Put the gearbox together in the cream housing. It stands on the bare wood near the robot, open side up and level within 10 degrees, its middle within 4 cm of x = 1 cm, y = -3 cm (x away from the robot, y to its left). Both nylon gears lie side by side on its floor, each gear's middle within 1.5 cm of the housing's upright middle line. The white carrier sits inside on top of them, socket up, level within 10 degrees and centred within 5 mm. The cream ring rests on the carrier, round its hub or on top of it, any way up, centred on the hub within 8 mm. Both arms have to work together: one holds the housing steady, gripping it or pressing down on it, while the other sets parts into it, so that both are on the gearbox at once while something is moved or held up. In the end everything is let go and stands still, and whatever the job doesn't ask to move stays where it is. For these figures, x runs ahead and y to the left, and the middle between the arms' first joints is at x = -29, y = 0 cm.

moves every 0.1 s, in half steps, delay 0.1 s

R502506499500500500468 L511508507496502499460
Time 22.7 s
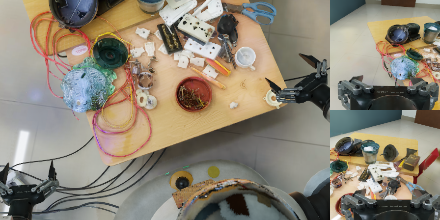C579 R571762335452557566581499559104e615728194 L418766274492559581600502509104e480729143

R505512495500498500468 L521514516494502500460
R516532487498496500477e534462494 L546528538487506501460e441500498
R521546483498494500494e543452494 L567542554480510499475e335450475
R532566473496492499500 L591552564473516500487
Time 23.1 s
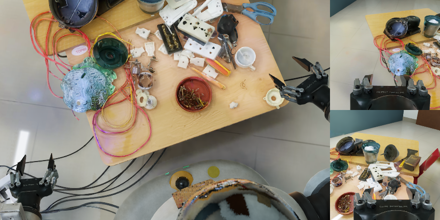C579 R573765334450556566579498561073e618724193 L423771279493565576600502508059e470728144

R536576470496490501500 L602570561467518500495
R543584469496490501500 L613584561463518501500e183420672
R543586467496490499500e527480509 L613592561458518504500e237462737
R544588466496490499500e528482511 L599594558455518507500e306490773
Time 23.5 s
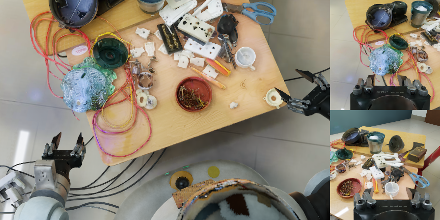C579 R579779328445556561574499567072e622720193 L442781293501576565600499499050e421715157

R544588466496488501500 L589594563454518509500e361504793
R543586467496490501500 L583600570451518513500e396492825
R542580471496492499500 L583608580447520516500e433486844
R533572475496492499500 L564596576460542521500e443434810
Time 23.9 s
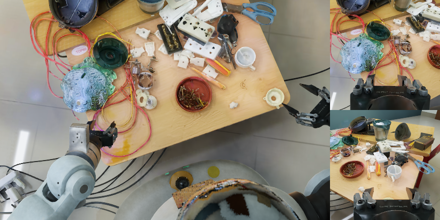C579 R587795322440557556568500574072e627718196 L461793303510586550599493493050e401717192

R528566480498492500500 L540580572476564523500e453390764
R515558489498494501500 L508564560495578521500e463374689
R505556497 L486552548506582516500e477390616
R492544506 L482540533510574509500e489424567
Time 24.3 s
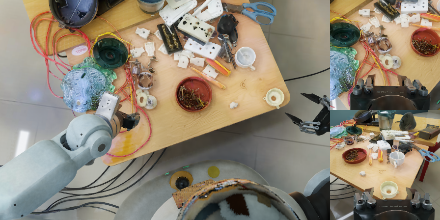C579 R591807319437558552564501577072e628721200 L473805314522591536588497453050e394707229

R487536511 L497534522508568500500
R487526511 L503530521509566498500
R490520508 L500528525510562500500
R495514505 L499526520508556500500
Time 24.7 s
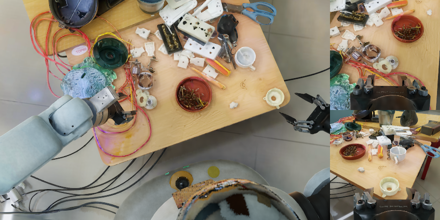C579 R589813320437558552564501577072e627725203 L475811319539588527552502415050e394697242

R495510503 L500522516508548500500
R497506503 L500526516506530501500
R498504501 L508532516502514500500
L510528509e513524514
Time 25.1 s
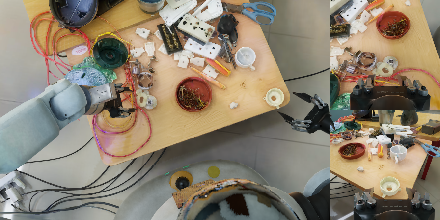C579 R588815321437558552564501577072e627727204 L477816322547586519525507404050e398696250

L508522502e509522504
L506512501
L503506503
L501504504
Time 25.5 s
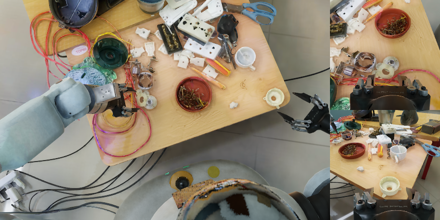C579 R588815321437558552564501577072e627727204 L479820323547587518524507403050e400699252

hold
hold
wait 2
R492510508
R484518515
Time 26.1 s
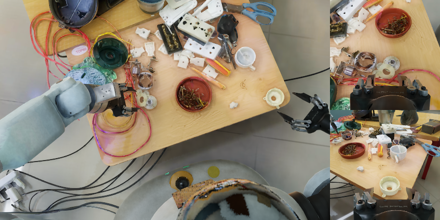C579 R588815321437558552564501577072e627727205 L479820323547587518524507403050e400699253

R477522517 L506506501
R477526519 L512514503
R480520516 L512516503
R485514511 L510516502
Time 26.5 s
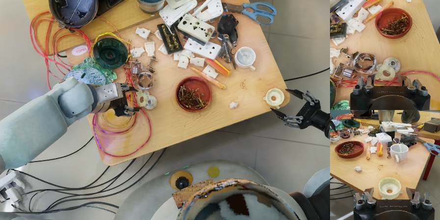C579 R584820325437558552564501577072e626731208 L480822324547587518524507403050e401701254

R492508506 L505510503
R495506503 L504506501
R500504502500500500460 L500502500500500500486
R500502500500500500460 L500500500500500500486
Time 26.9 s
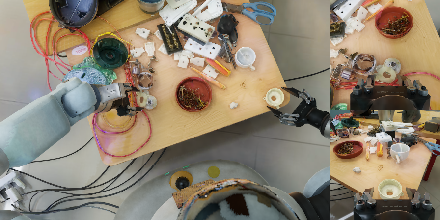C579 R582821326437558552564501577067e625733209 L481824324547587518524507403048e402702255

R500500500500500500460 L500500500500500500490
R500500500500500500460
R500500500500500500460
R500500500500500500460
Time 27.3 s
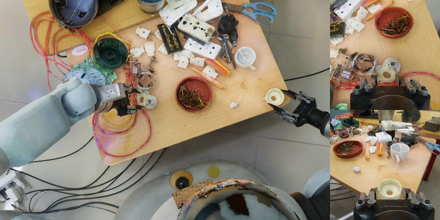C579 R582821326437558552564501577052e625733209 L482824324547587518524507403039e402702255

L500488500
L500474500
L505468497495500513500
L512470493489500528500
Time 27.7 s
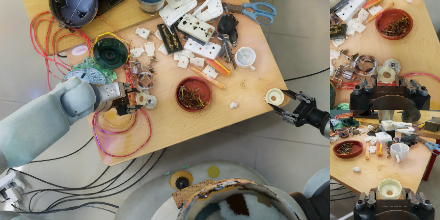C579 R582821326437558552564501577052e625733209 L481821324544588517525507403039e403700257

L533472490483504543500
L536480486478504554500
L537484491482504547500
L513492499487506542500e674358646
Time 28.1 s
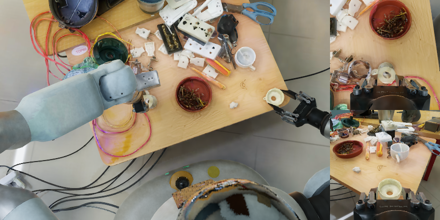C579 R582821326437558552564501577052e625733209 L487817321515599504524500403039e415691274

L480506507495504530500
L480512514501504513500
L485516500500498502492
L500510498500500500492e522488512
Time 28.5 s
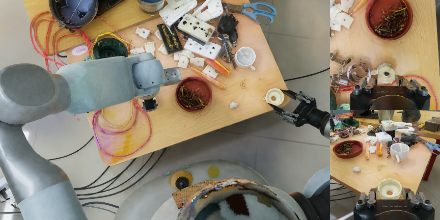C579 R582821326437558552564501577052e625733209 L487818322500600500522500402039e434676290

L498504500500500500493e522484510
L493498502
L494500500
hold
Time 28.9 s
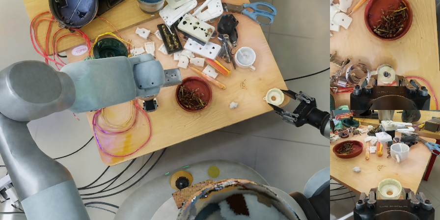C579 R582821326437558552564501577052e625733209 L488819322500600500522500402039e437675292

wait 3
R500492500 L500504502
R500484500 L501508502
R500470500 L501512502
R500460500 L502512499e516500508
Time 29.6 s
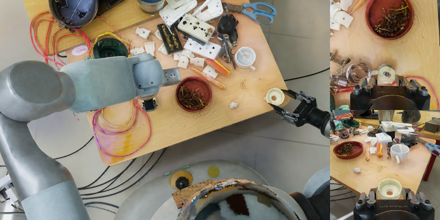C579 R582820326437558552564501577052e625732209 L487820322500600500522500402039e437675292

R500462500 L500510498e516496508
R500468500 L500512498
R500482500 L500510498
R500492500 L500510498
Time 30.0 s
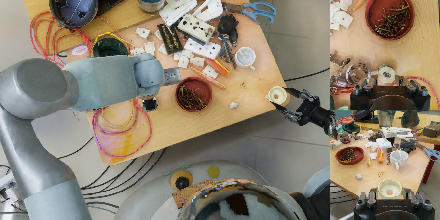C579 R582814326437558552564501577052e626730207 L487820322500600500522500403039e439674292

L500510498
L500510498
L500510498
L500510498
L500510498
L500510498
L499508496
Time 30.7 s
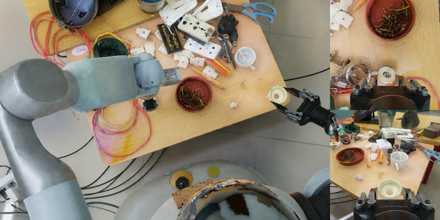C579 R582813326437558552564501577052e626729206 L487821322500600500522500403039e439675293

hold
hold
R486492497 L502500500500500500514
R475486494 L502498500500500500511
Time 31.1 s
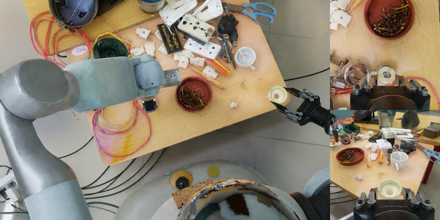C579 R582813326437558552564501577052e626729206 L487822322500600500522500402040e439675293

R437486478500486500490 L500488500500500500507
R404492462500474500490 L500476500
R382494454500468500490 L495476503504490493500
R371494453500466500490 L489482503506482483500
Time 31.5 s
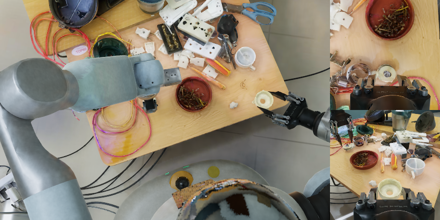C579 R568811321432558544554501584052e627729206 L487819323501600501523501403049e437674291

R367492456501466502490 L479492503509470471500
R366492460501468502490 L478496505513462464500e404512439
R367496465501480502490 L475500500510462467500e418516440
R363496470501494502490 L480502497509468473500
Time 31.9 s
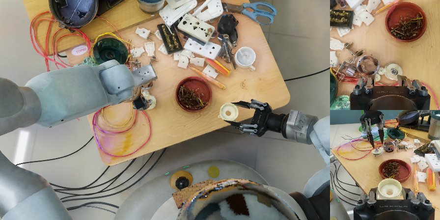C579 R542811312424559528535501594052e626733211 L483817325520597512545502411049e421675282

R361498471 L480504507506482483500
R360494475 L477508511502494492500
R379504482 L479506517500498498478
R393514482 L481506512498498500478
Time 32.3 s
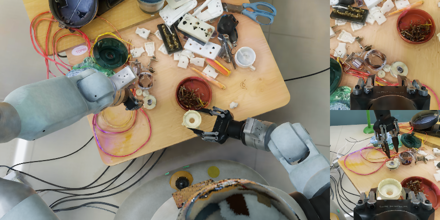C579 R516812306424558527534501594052e617740211 L479818327529594519554500416046e414677275

R433536487e482526524 L490504506498498500484
R463550491e499518531 L493502504500500500495
R491548496
R493532496
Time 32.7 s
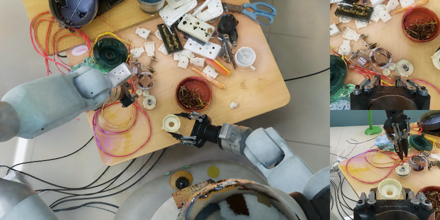C579 R504818304423558527534500594052e613745214 L477819329529594518555500416027e413678275

R496518499
R496510499e512500517
R498506500e515500516
R498504500
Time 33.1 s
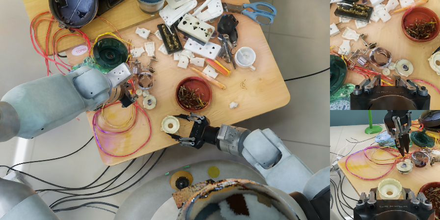C579 R504821304423558527534501594052e613745216 L477819329529594518555500416027e413678275

R496502499
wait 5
L501510502
L505520503
L508526502
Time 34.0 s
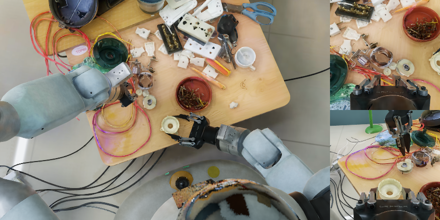C579 R504822304423558527534501594052e614745217 L477820329529594518555500416027e414679276

L510524502
L507520504
L508516502
L505510503
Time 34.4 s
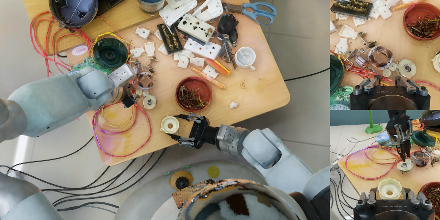C579 R503822304423558527534501594052e614745217 L478824329529594518555499416027e416682277

L505508503
L503504503500500500486
L504502501500500500486
L504502499500500500491
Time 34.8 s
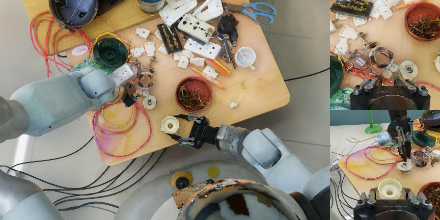C579 R503822304423558527534501594052e614745217 L478825330529594518555500416020e416683278

L505502497
L505502497
L505502497
L500490494500500500506
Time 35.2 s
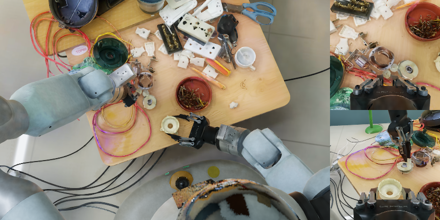C579 R503822304423558527534501594052e614745217 L478825330529594519555500416017e416683277

L496480493
L500462490
L510450486e478472480
L542458463500520500500e492478492
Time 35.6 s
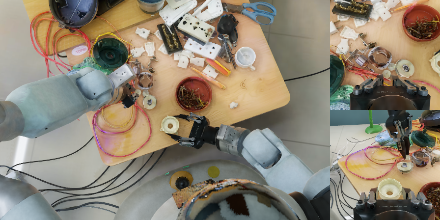C579 R503822304423558527534501594052e614745217 L478820328528594518555500417017e415680277

L570472443500540498500
L591484424499554498500
L590490419498558500500
L582494426498550500500
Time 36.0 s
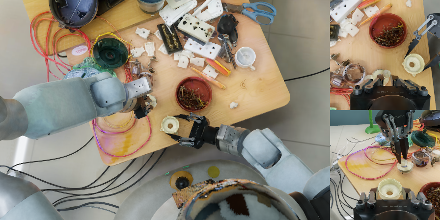C579 R503822304423558527534501594052e614745217 L492815317533594509528500404017e417676279

L569496437500544500500e524512518
L551500451500534500500e512522509
L545502462499524498500
L523510481498512500500
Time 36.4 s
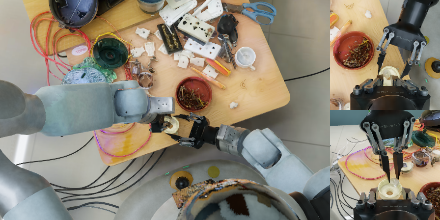C579 R503822304423558527534501594052e614745217 L505815306534594500499500400017e423677283

L508514492
L498514500e488526491
L500508500e484524488
hold
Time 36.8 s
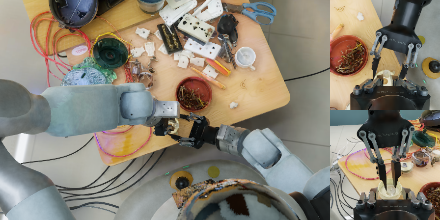C579 R503822304423558527534501594052e614745217 L507817304533594498495499400017e424680284

hold
hold
hold
L493502502
L489504501
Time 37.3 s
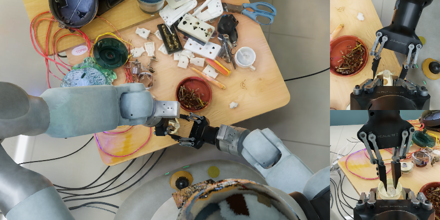C579 R503822304423558527534501594052e614745217 L507818304534594498495499400017e423681283

L489504501
L492504500
L496502499e491508494
Le491508494
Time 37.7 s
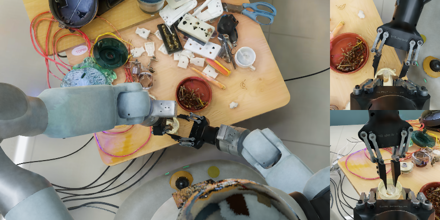C579 R503822304423558527534501594052e614745217 L505818304534594498495499400017e422681283

hold
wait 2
L500506498
L502512499
L500520500
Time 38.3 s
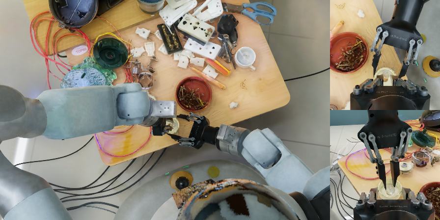C579 R503822304423558527534501594052e614745217 L505819304534594498496499400017e421683282

L500522502
L500518502
L501512502e494522492
L501508502e492516492
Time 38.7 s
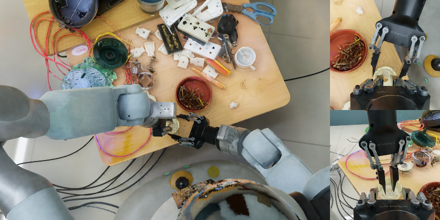C579 R503822304423558527534501594052e614745217 L505822304534594498495499400017e422685282

hold
hold
hold
L500500500502500500514
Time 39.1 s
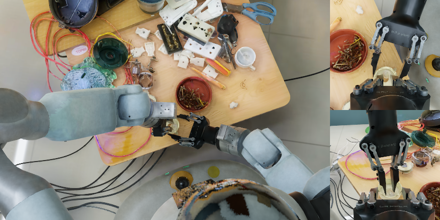C579 R503822304423558527534501594052e614745217 L505823304534594498495499400017e421687281

L500500500502500500507
L496486499
L490474500
L484470508500482500500
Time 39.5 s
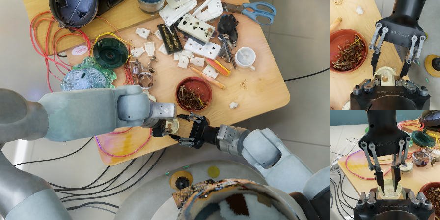C579 R503822304423558527534501594052e614745217 L505822304534594498496500400025e420687280

L484472513498466500500
L485484517498448500505
L489492520498434501505
L490498514498430501500
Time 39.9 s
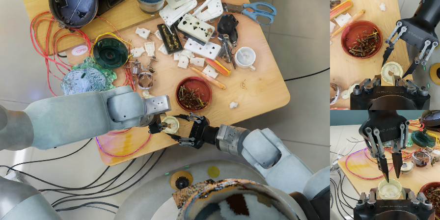C579 R503822304423558527534501594052e614745217 L500818308531595508527499404027e413688274

L494496515498432500500
L492496515498432500500e486548466
L491496520498430500500e497540479
L489496520500432500500
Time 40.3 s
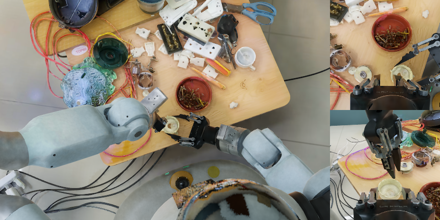C579 R503822304423558527534501594052e614745217 L496818312522595521573498431029e409700265

L487498519500430502500
L489498518498430501500
L493496521498432500500e523544500
L488498522498432500500e527546500
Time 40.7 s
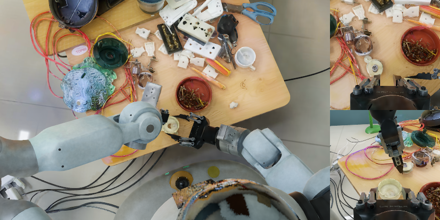C579 R503822304423558527534501594052e614745217 L492818316508596528598498478029e411710262

L486498521498430501500
L491500518498436501500
L494500517500444502500
L483504527500468500500
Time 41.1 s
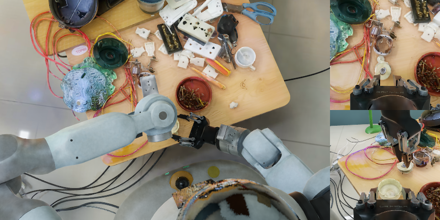C579 R503822304423558527534501594052e614745217 L489817319493596527596500527029e416718263

L477506535498488500500
L471504534
L479500528
L490500516
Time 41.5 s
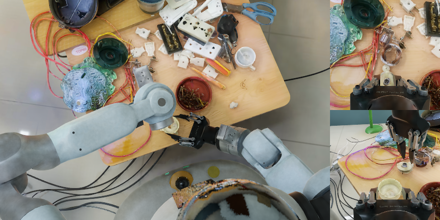C579 R503822304423558527534501594052e614745217 L485819325490596525593500537029e418720264

L493498511e497482512
L497498505e497482512
L499496506
hold
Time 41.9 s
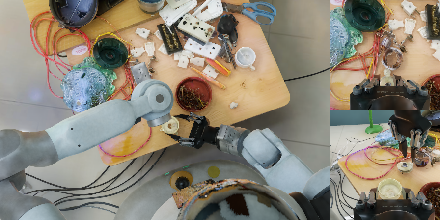C579 R503822304423558527534501594052e614745217 L484819326490596525593500537029e418718265

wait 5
L500510502
L499520504
L499526504
L499524504
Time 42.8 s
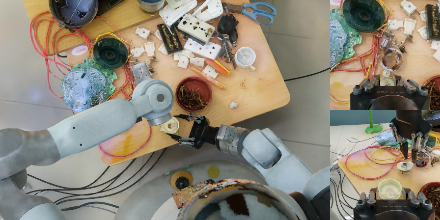C579 R503822304423558527534501594052e614745217 L484821327490596525593500537029e419718266

L499520504
L499518504
L500514502
L498508501
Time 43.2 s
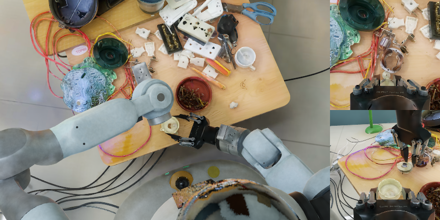C579 R503822304423558527534501594052e614745217 L484825328490596525593500537029e420719266

L500504500500502500484e499492506
L500502500500502500484e499492506
L500500502502500500489
hold
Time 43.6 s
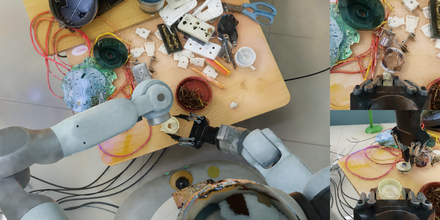C579 R503822304423558527534501594052e614745217 L484825328490596525593500537018e420719267

hold
hold
L493500496500500500506
L483500496
L477492494
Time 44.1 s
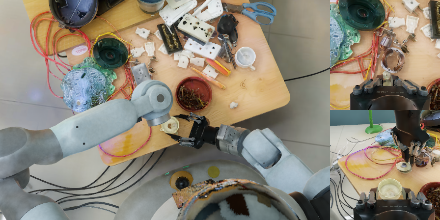C579 R503822304423558527534501594052e614745217 L483825328490596525593500537018e420719266

L478486497
L496462491
L508442485
L545450462502484499500
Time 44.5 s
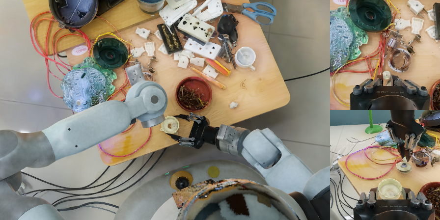C579 R503822304423558527534501594052e614745217 L480821326490596525593501537018e417717265

L568472434500468498500
L586490418499468498500
L579492425499468498500
L563498439499474498500e544514530
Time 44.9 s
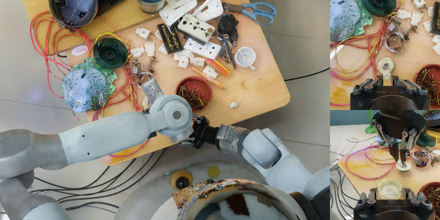C579 R503822304423558527534501594052e614745217 L492815314484596523582500557018e423721267

L548502454500480498500e539500532
L520508478501490502500
L506516491
L497516497
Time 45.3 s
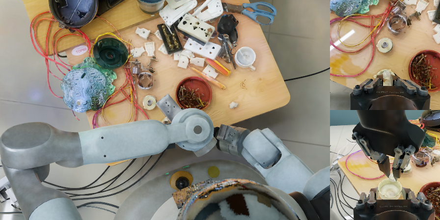C579 R503822304423558527534501594052e614745217 L501816306483596521575499566018e429723271

L498510500e503484513
L500504502e502482515
L496500507
L497502503
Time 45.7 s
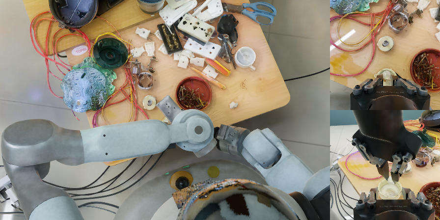C579 R503822304423558527534501594052e614745217 L501817305482596521575500566018e430722273

hold
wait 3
L498508500
L498516500
L497522497
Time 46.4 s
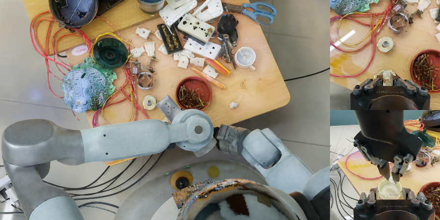C579 R503822304423558527534501594052e614745217 L501818306482596521575499566018e430722273

L498522500
L498520500e505496505
L497520497e504494507
L494508499
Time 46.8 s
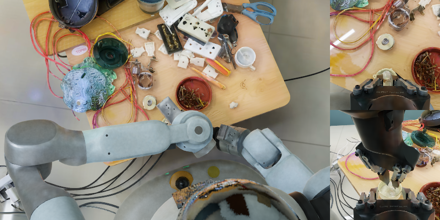C579 R503822304423558527534501594052e614745217 L501822306483596521575499566018e431723273

hold
hold
hold
L500500500500500500514
L500500500500500500505
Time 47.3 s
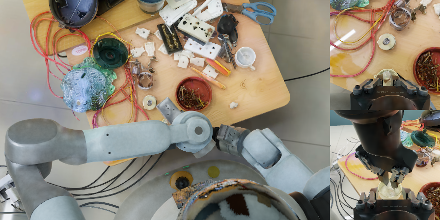C579 R503822304423558527534501594052e614745217 L501823306482596521575500566019e431722273

L502486499
L503472495
L502468500498520500500
L496474507494540499500
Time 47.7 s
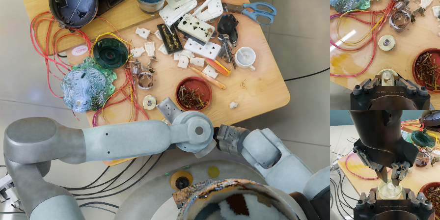C579 R503822304423558527534501594052e614745217 L501820305483596521577500564023e430720274

L482484516494556499500
L476492523492568498500e457432506
L469494523492570500500e459430506
L468492529493570502500
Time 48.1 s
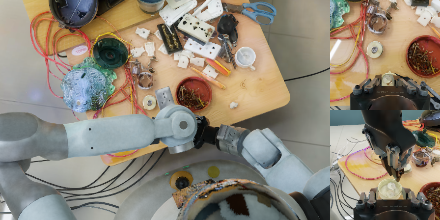C579 R503822304423558527534501594052e614745217 L498817309494598521597501524023e423710275

L469496523493570502500
L467496527494570500500
L468498523494562500500e483450502
L469498523493556502500e496452509
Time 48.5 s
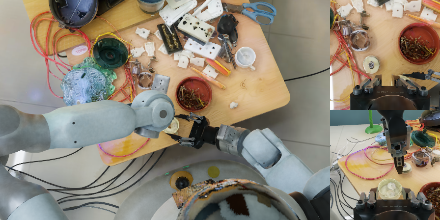C579 R503822304423558527534501594052e614745217 L494816314505599516596500471023e418697276

L471500524495536503500
L465500533500518502500
L473502524500508500500e510458517
L475502518e517454523
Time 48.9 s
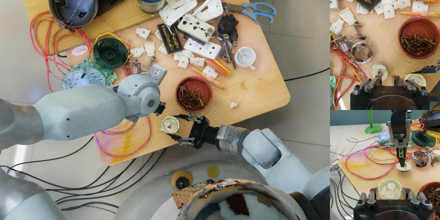C579 R503822304423558527534501594052e614745217 L489816319508599512586499449023e417690277

L482500514
L488502507
L498502501e515480514
Le515480514
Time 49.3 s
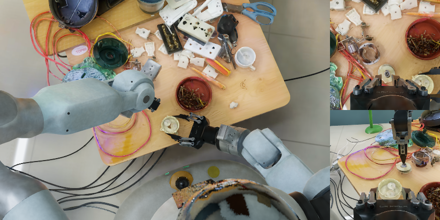C579 R503822304423558527534501594052e614745217 L487817321508599512586499449023e419685280

L496500501
hold
hold
hold
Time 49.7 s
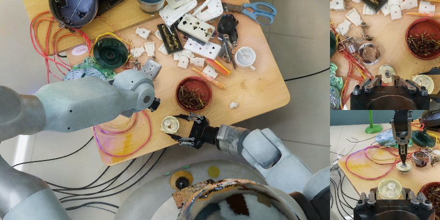C579 R503822304423558527534501594052e614745217 L486817321507599512586500449023e421683281

hold
L500510498
L501518496
L503522497e523496516
L504518499e526490521
L499510504
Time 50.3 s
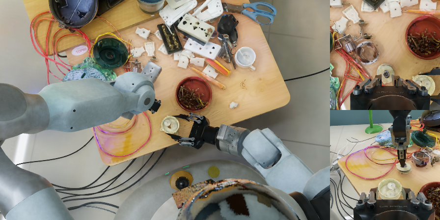C579 R503822304423558527534501594052e614745217 L487820321508599512586499449023e422683283

L498508501
L502504500
L502504499e514490510
L502502499498500500477e512490509
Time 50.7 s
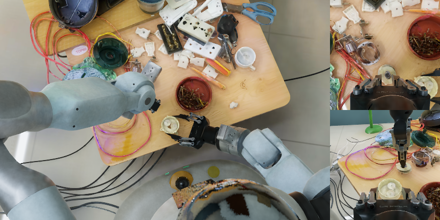C579 R503822304423558527534501594052e614745217 L487821321507599512586500449023e424682284

L500502498498500501477
L501502496500500502487
L500502498500502500489
L500502498500502500489
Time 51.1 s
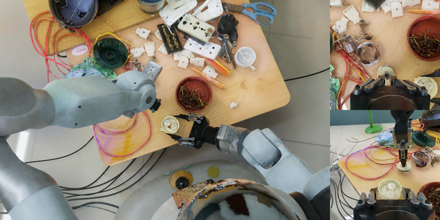C579 R503822304423558527534501594052e614745217 L487821322507599512586500449012e425681285

L499502496500500500489
L501488494
L504472491
L517458482500504500490
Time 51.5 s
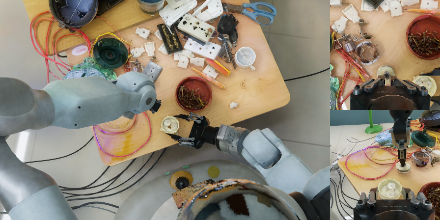C579 R503822304423558527534501594052e614745217 L487820321507599511586500449012e425680285

L532454471500508500490
L552470447500516498490
L566488432500524498490
L564496432498522500490
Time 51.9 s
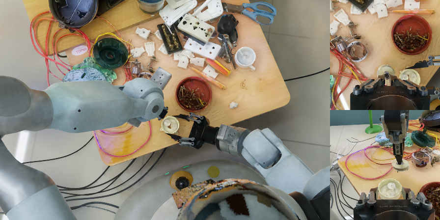C579 R503822304423558527534501594052e614745217 L493813314507599512582500443012e426676285

L551498443498518500490
L531506468500510498490
L516514483e502524500
L504514493
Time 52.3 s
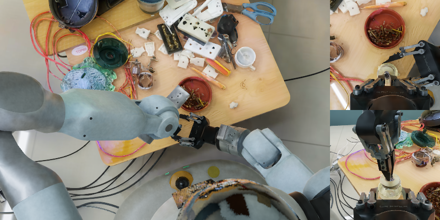C579 R503822304423558527534501594052e614745217 L502814304509599510576500435012e429678288

L502508499
L500502506
L501500504
hold
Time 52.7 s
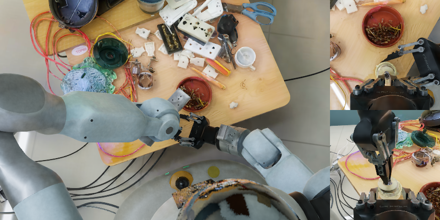C579 R503822304423558527534501594052e614745217 L502816303509599510576500435012e429681287

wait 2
L503504503
L504508501500498500490
L502508500
L502508500
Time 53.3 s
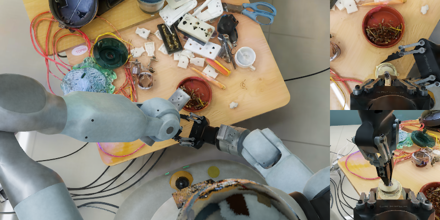C579 R503822304423558527534501594052e614745217 L502817304509599510577500436012e430681287

L501510502
L500510498
L500508498e495514497
L500506498e495514495
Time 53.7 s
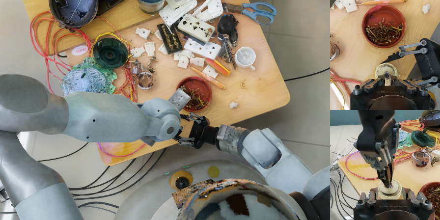C579 R503822304423558527534501594052e614745217 L503818304509599510577500436012e430683288

hold
hold
L500500500
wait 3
L500500500500500500514
L500498500500500500509
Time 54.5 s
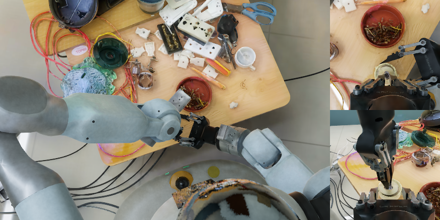C579 R503822304423558527534501594052e614745217 L503819304509599510577500436013e429684287

R500500500500500500517 L498484500500500500506
R500500500500500500517 L498472500
R509490496500500500514e521490507 L480454497
R520482493500500500505e531482501 L458444494
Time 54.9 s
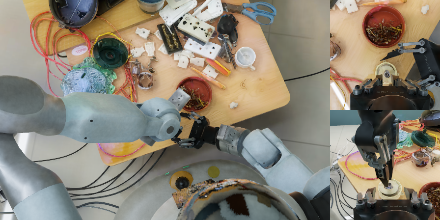C579 R504821304423558527534501594065e615745217 L502815304509599510577500436020e428681286

R536466486 L454448493
R546452483 L463456491
R545452486 L475468492
R534458488 L485478494e504454499
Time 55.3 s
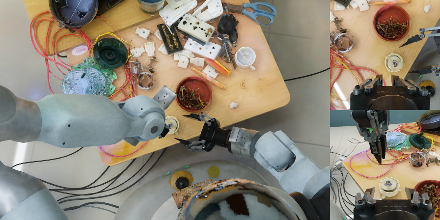C579 R511814301423558527534501594068e622739215 L493806303509599510577500436020e421672281

R524470494 L493488494e516458508
R516480496 L494492499
R509490496 L497496495
R507494498 L501498496
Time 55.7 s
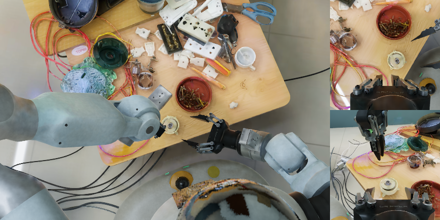C579 R515809300423558527534501594068e626734212 L491804302509599511577500436020e421666281

R504496499 L503498497e511486507
Le511486507
hold
hold
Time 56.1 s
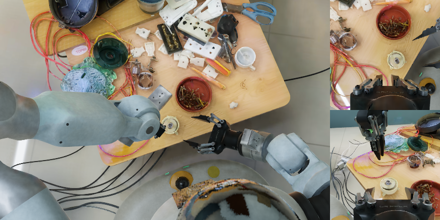C579 R516809300423558527534501594068e626733212 L491803302509599510577500436020e422665282

hold
hold
hold
hold
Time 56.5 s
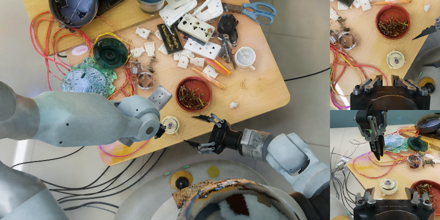C579 R516808300423558527534501594068e626733212 L491803302509599510577500436020e422665282

hold
hold
hold
hold
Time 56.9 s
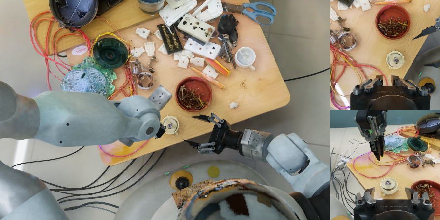C579 R516808300423558527534501594068e626733212 L492803302509599510577500436020e423665282

hold
hold
hold
hold
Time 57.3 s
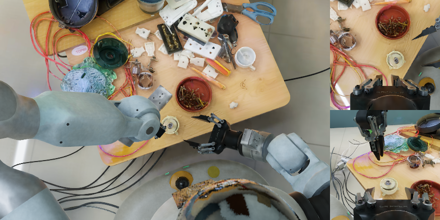C579 R516808300423558527534501594068e626733212 L492803302509599510577500436020e423665282

hold
hold
hold
hold
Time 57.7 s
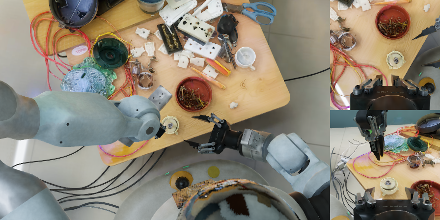C579 R516808300423558527534501594068e626733212 L492803302509599510577500436020e423665282

done
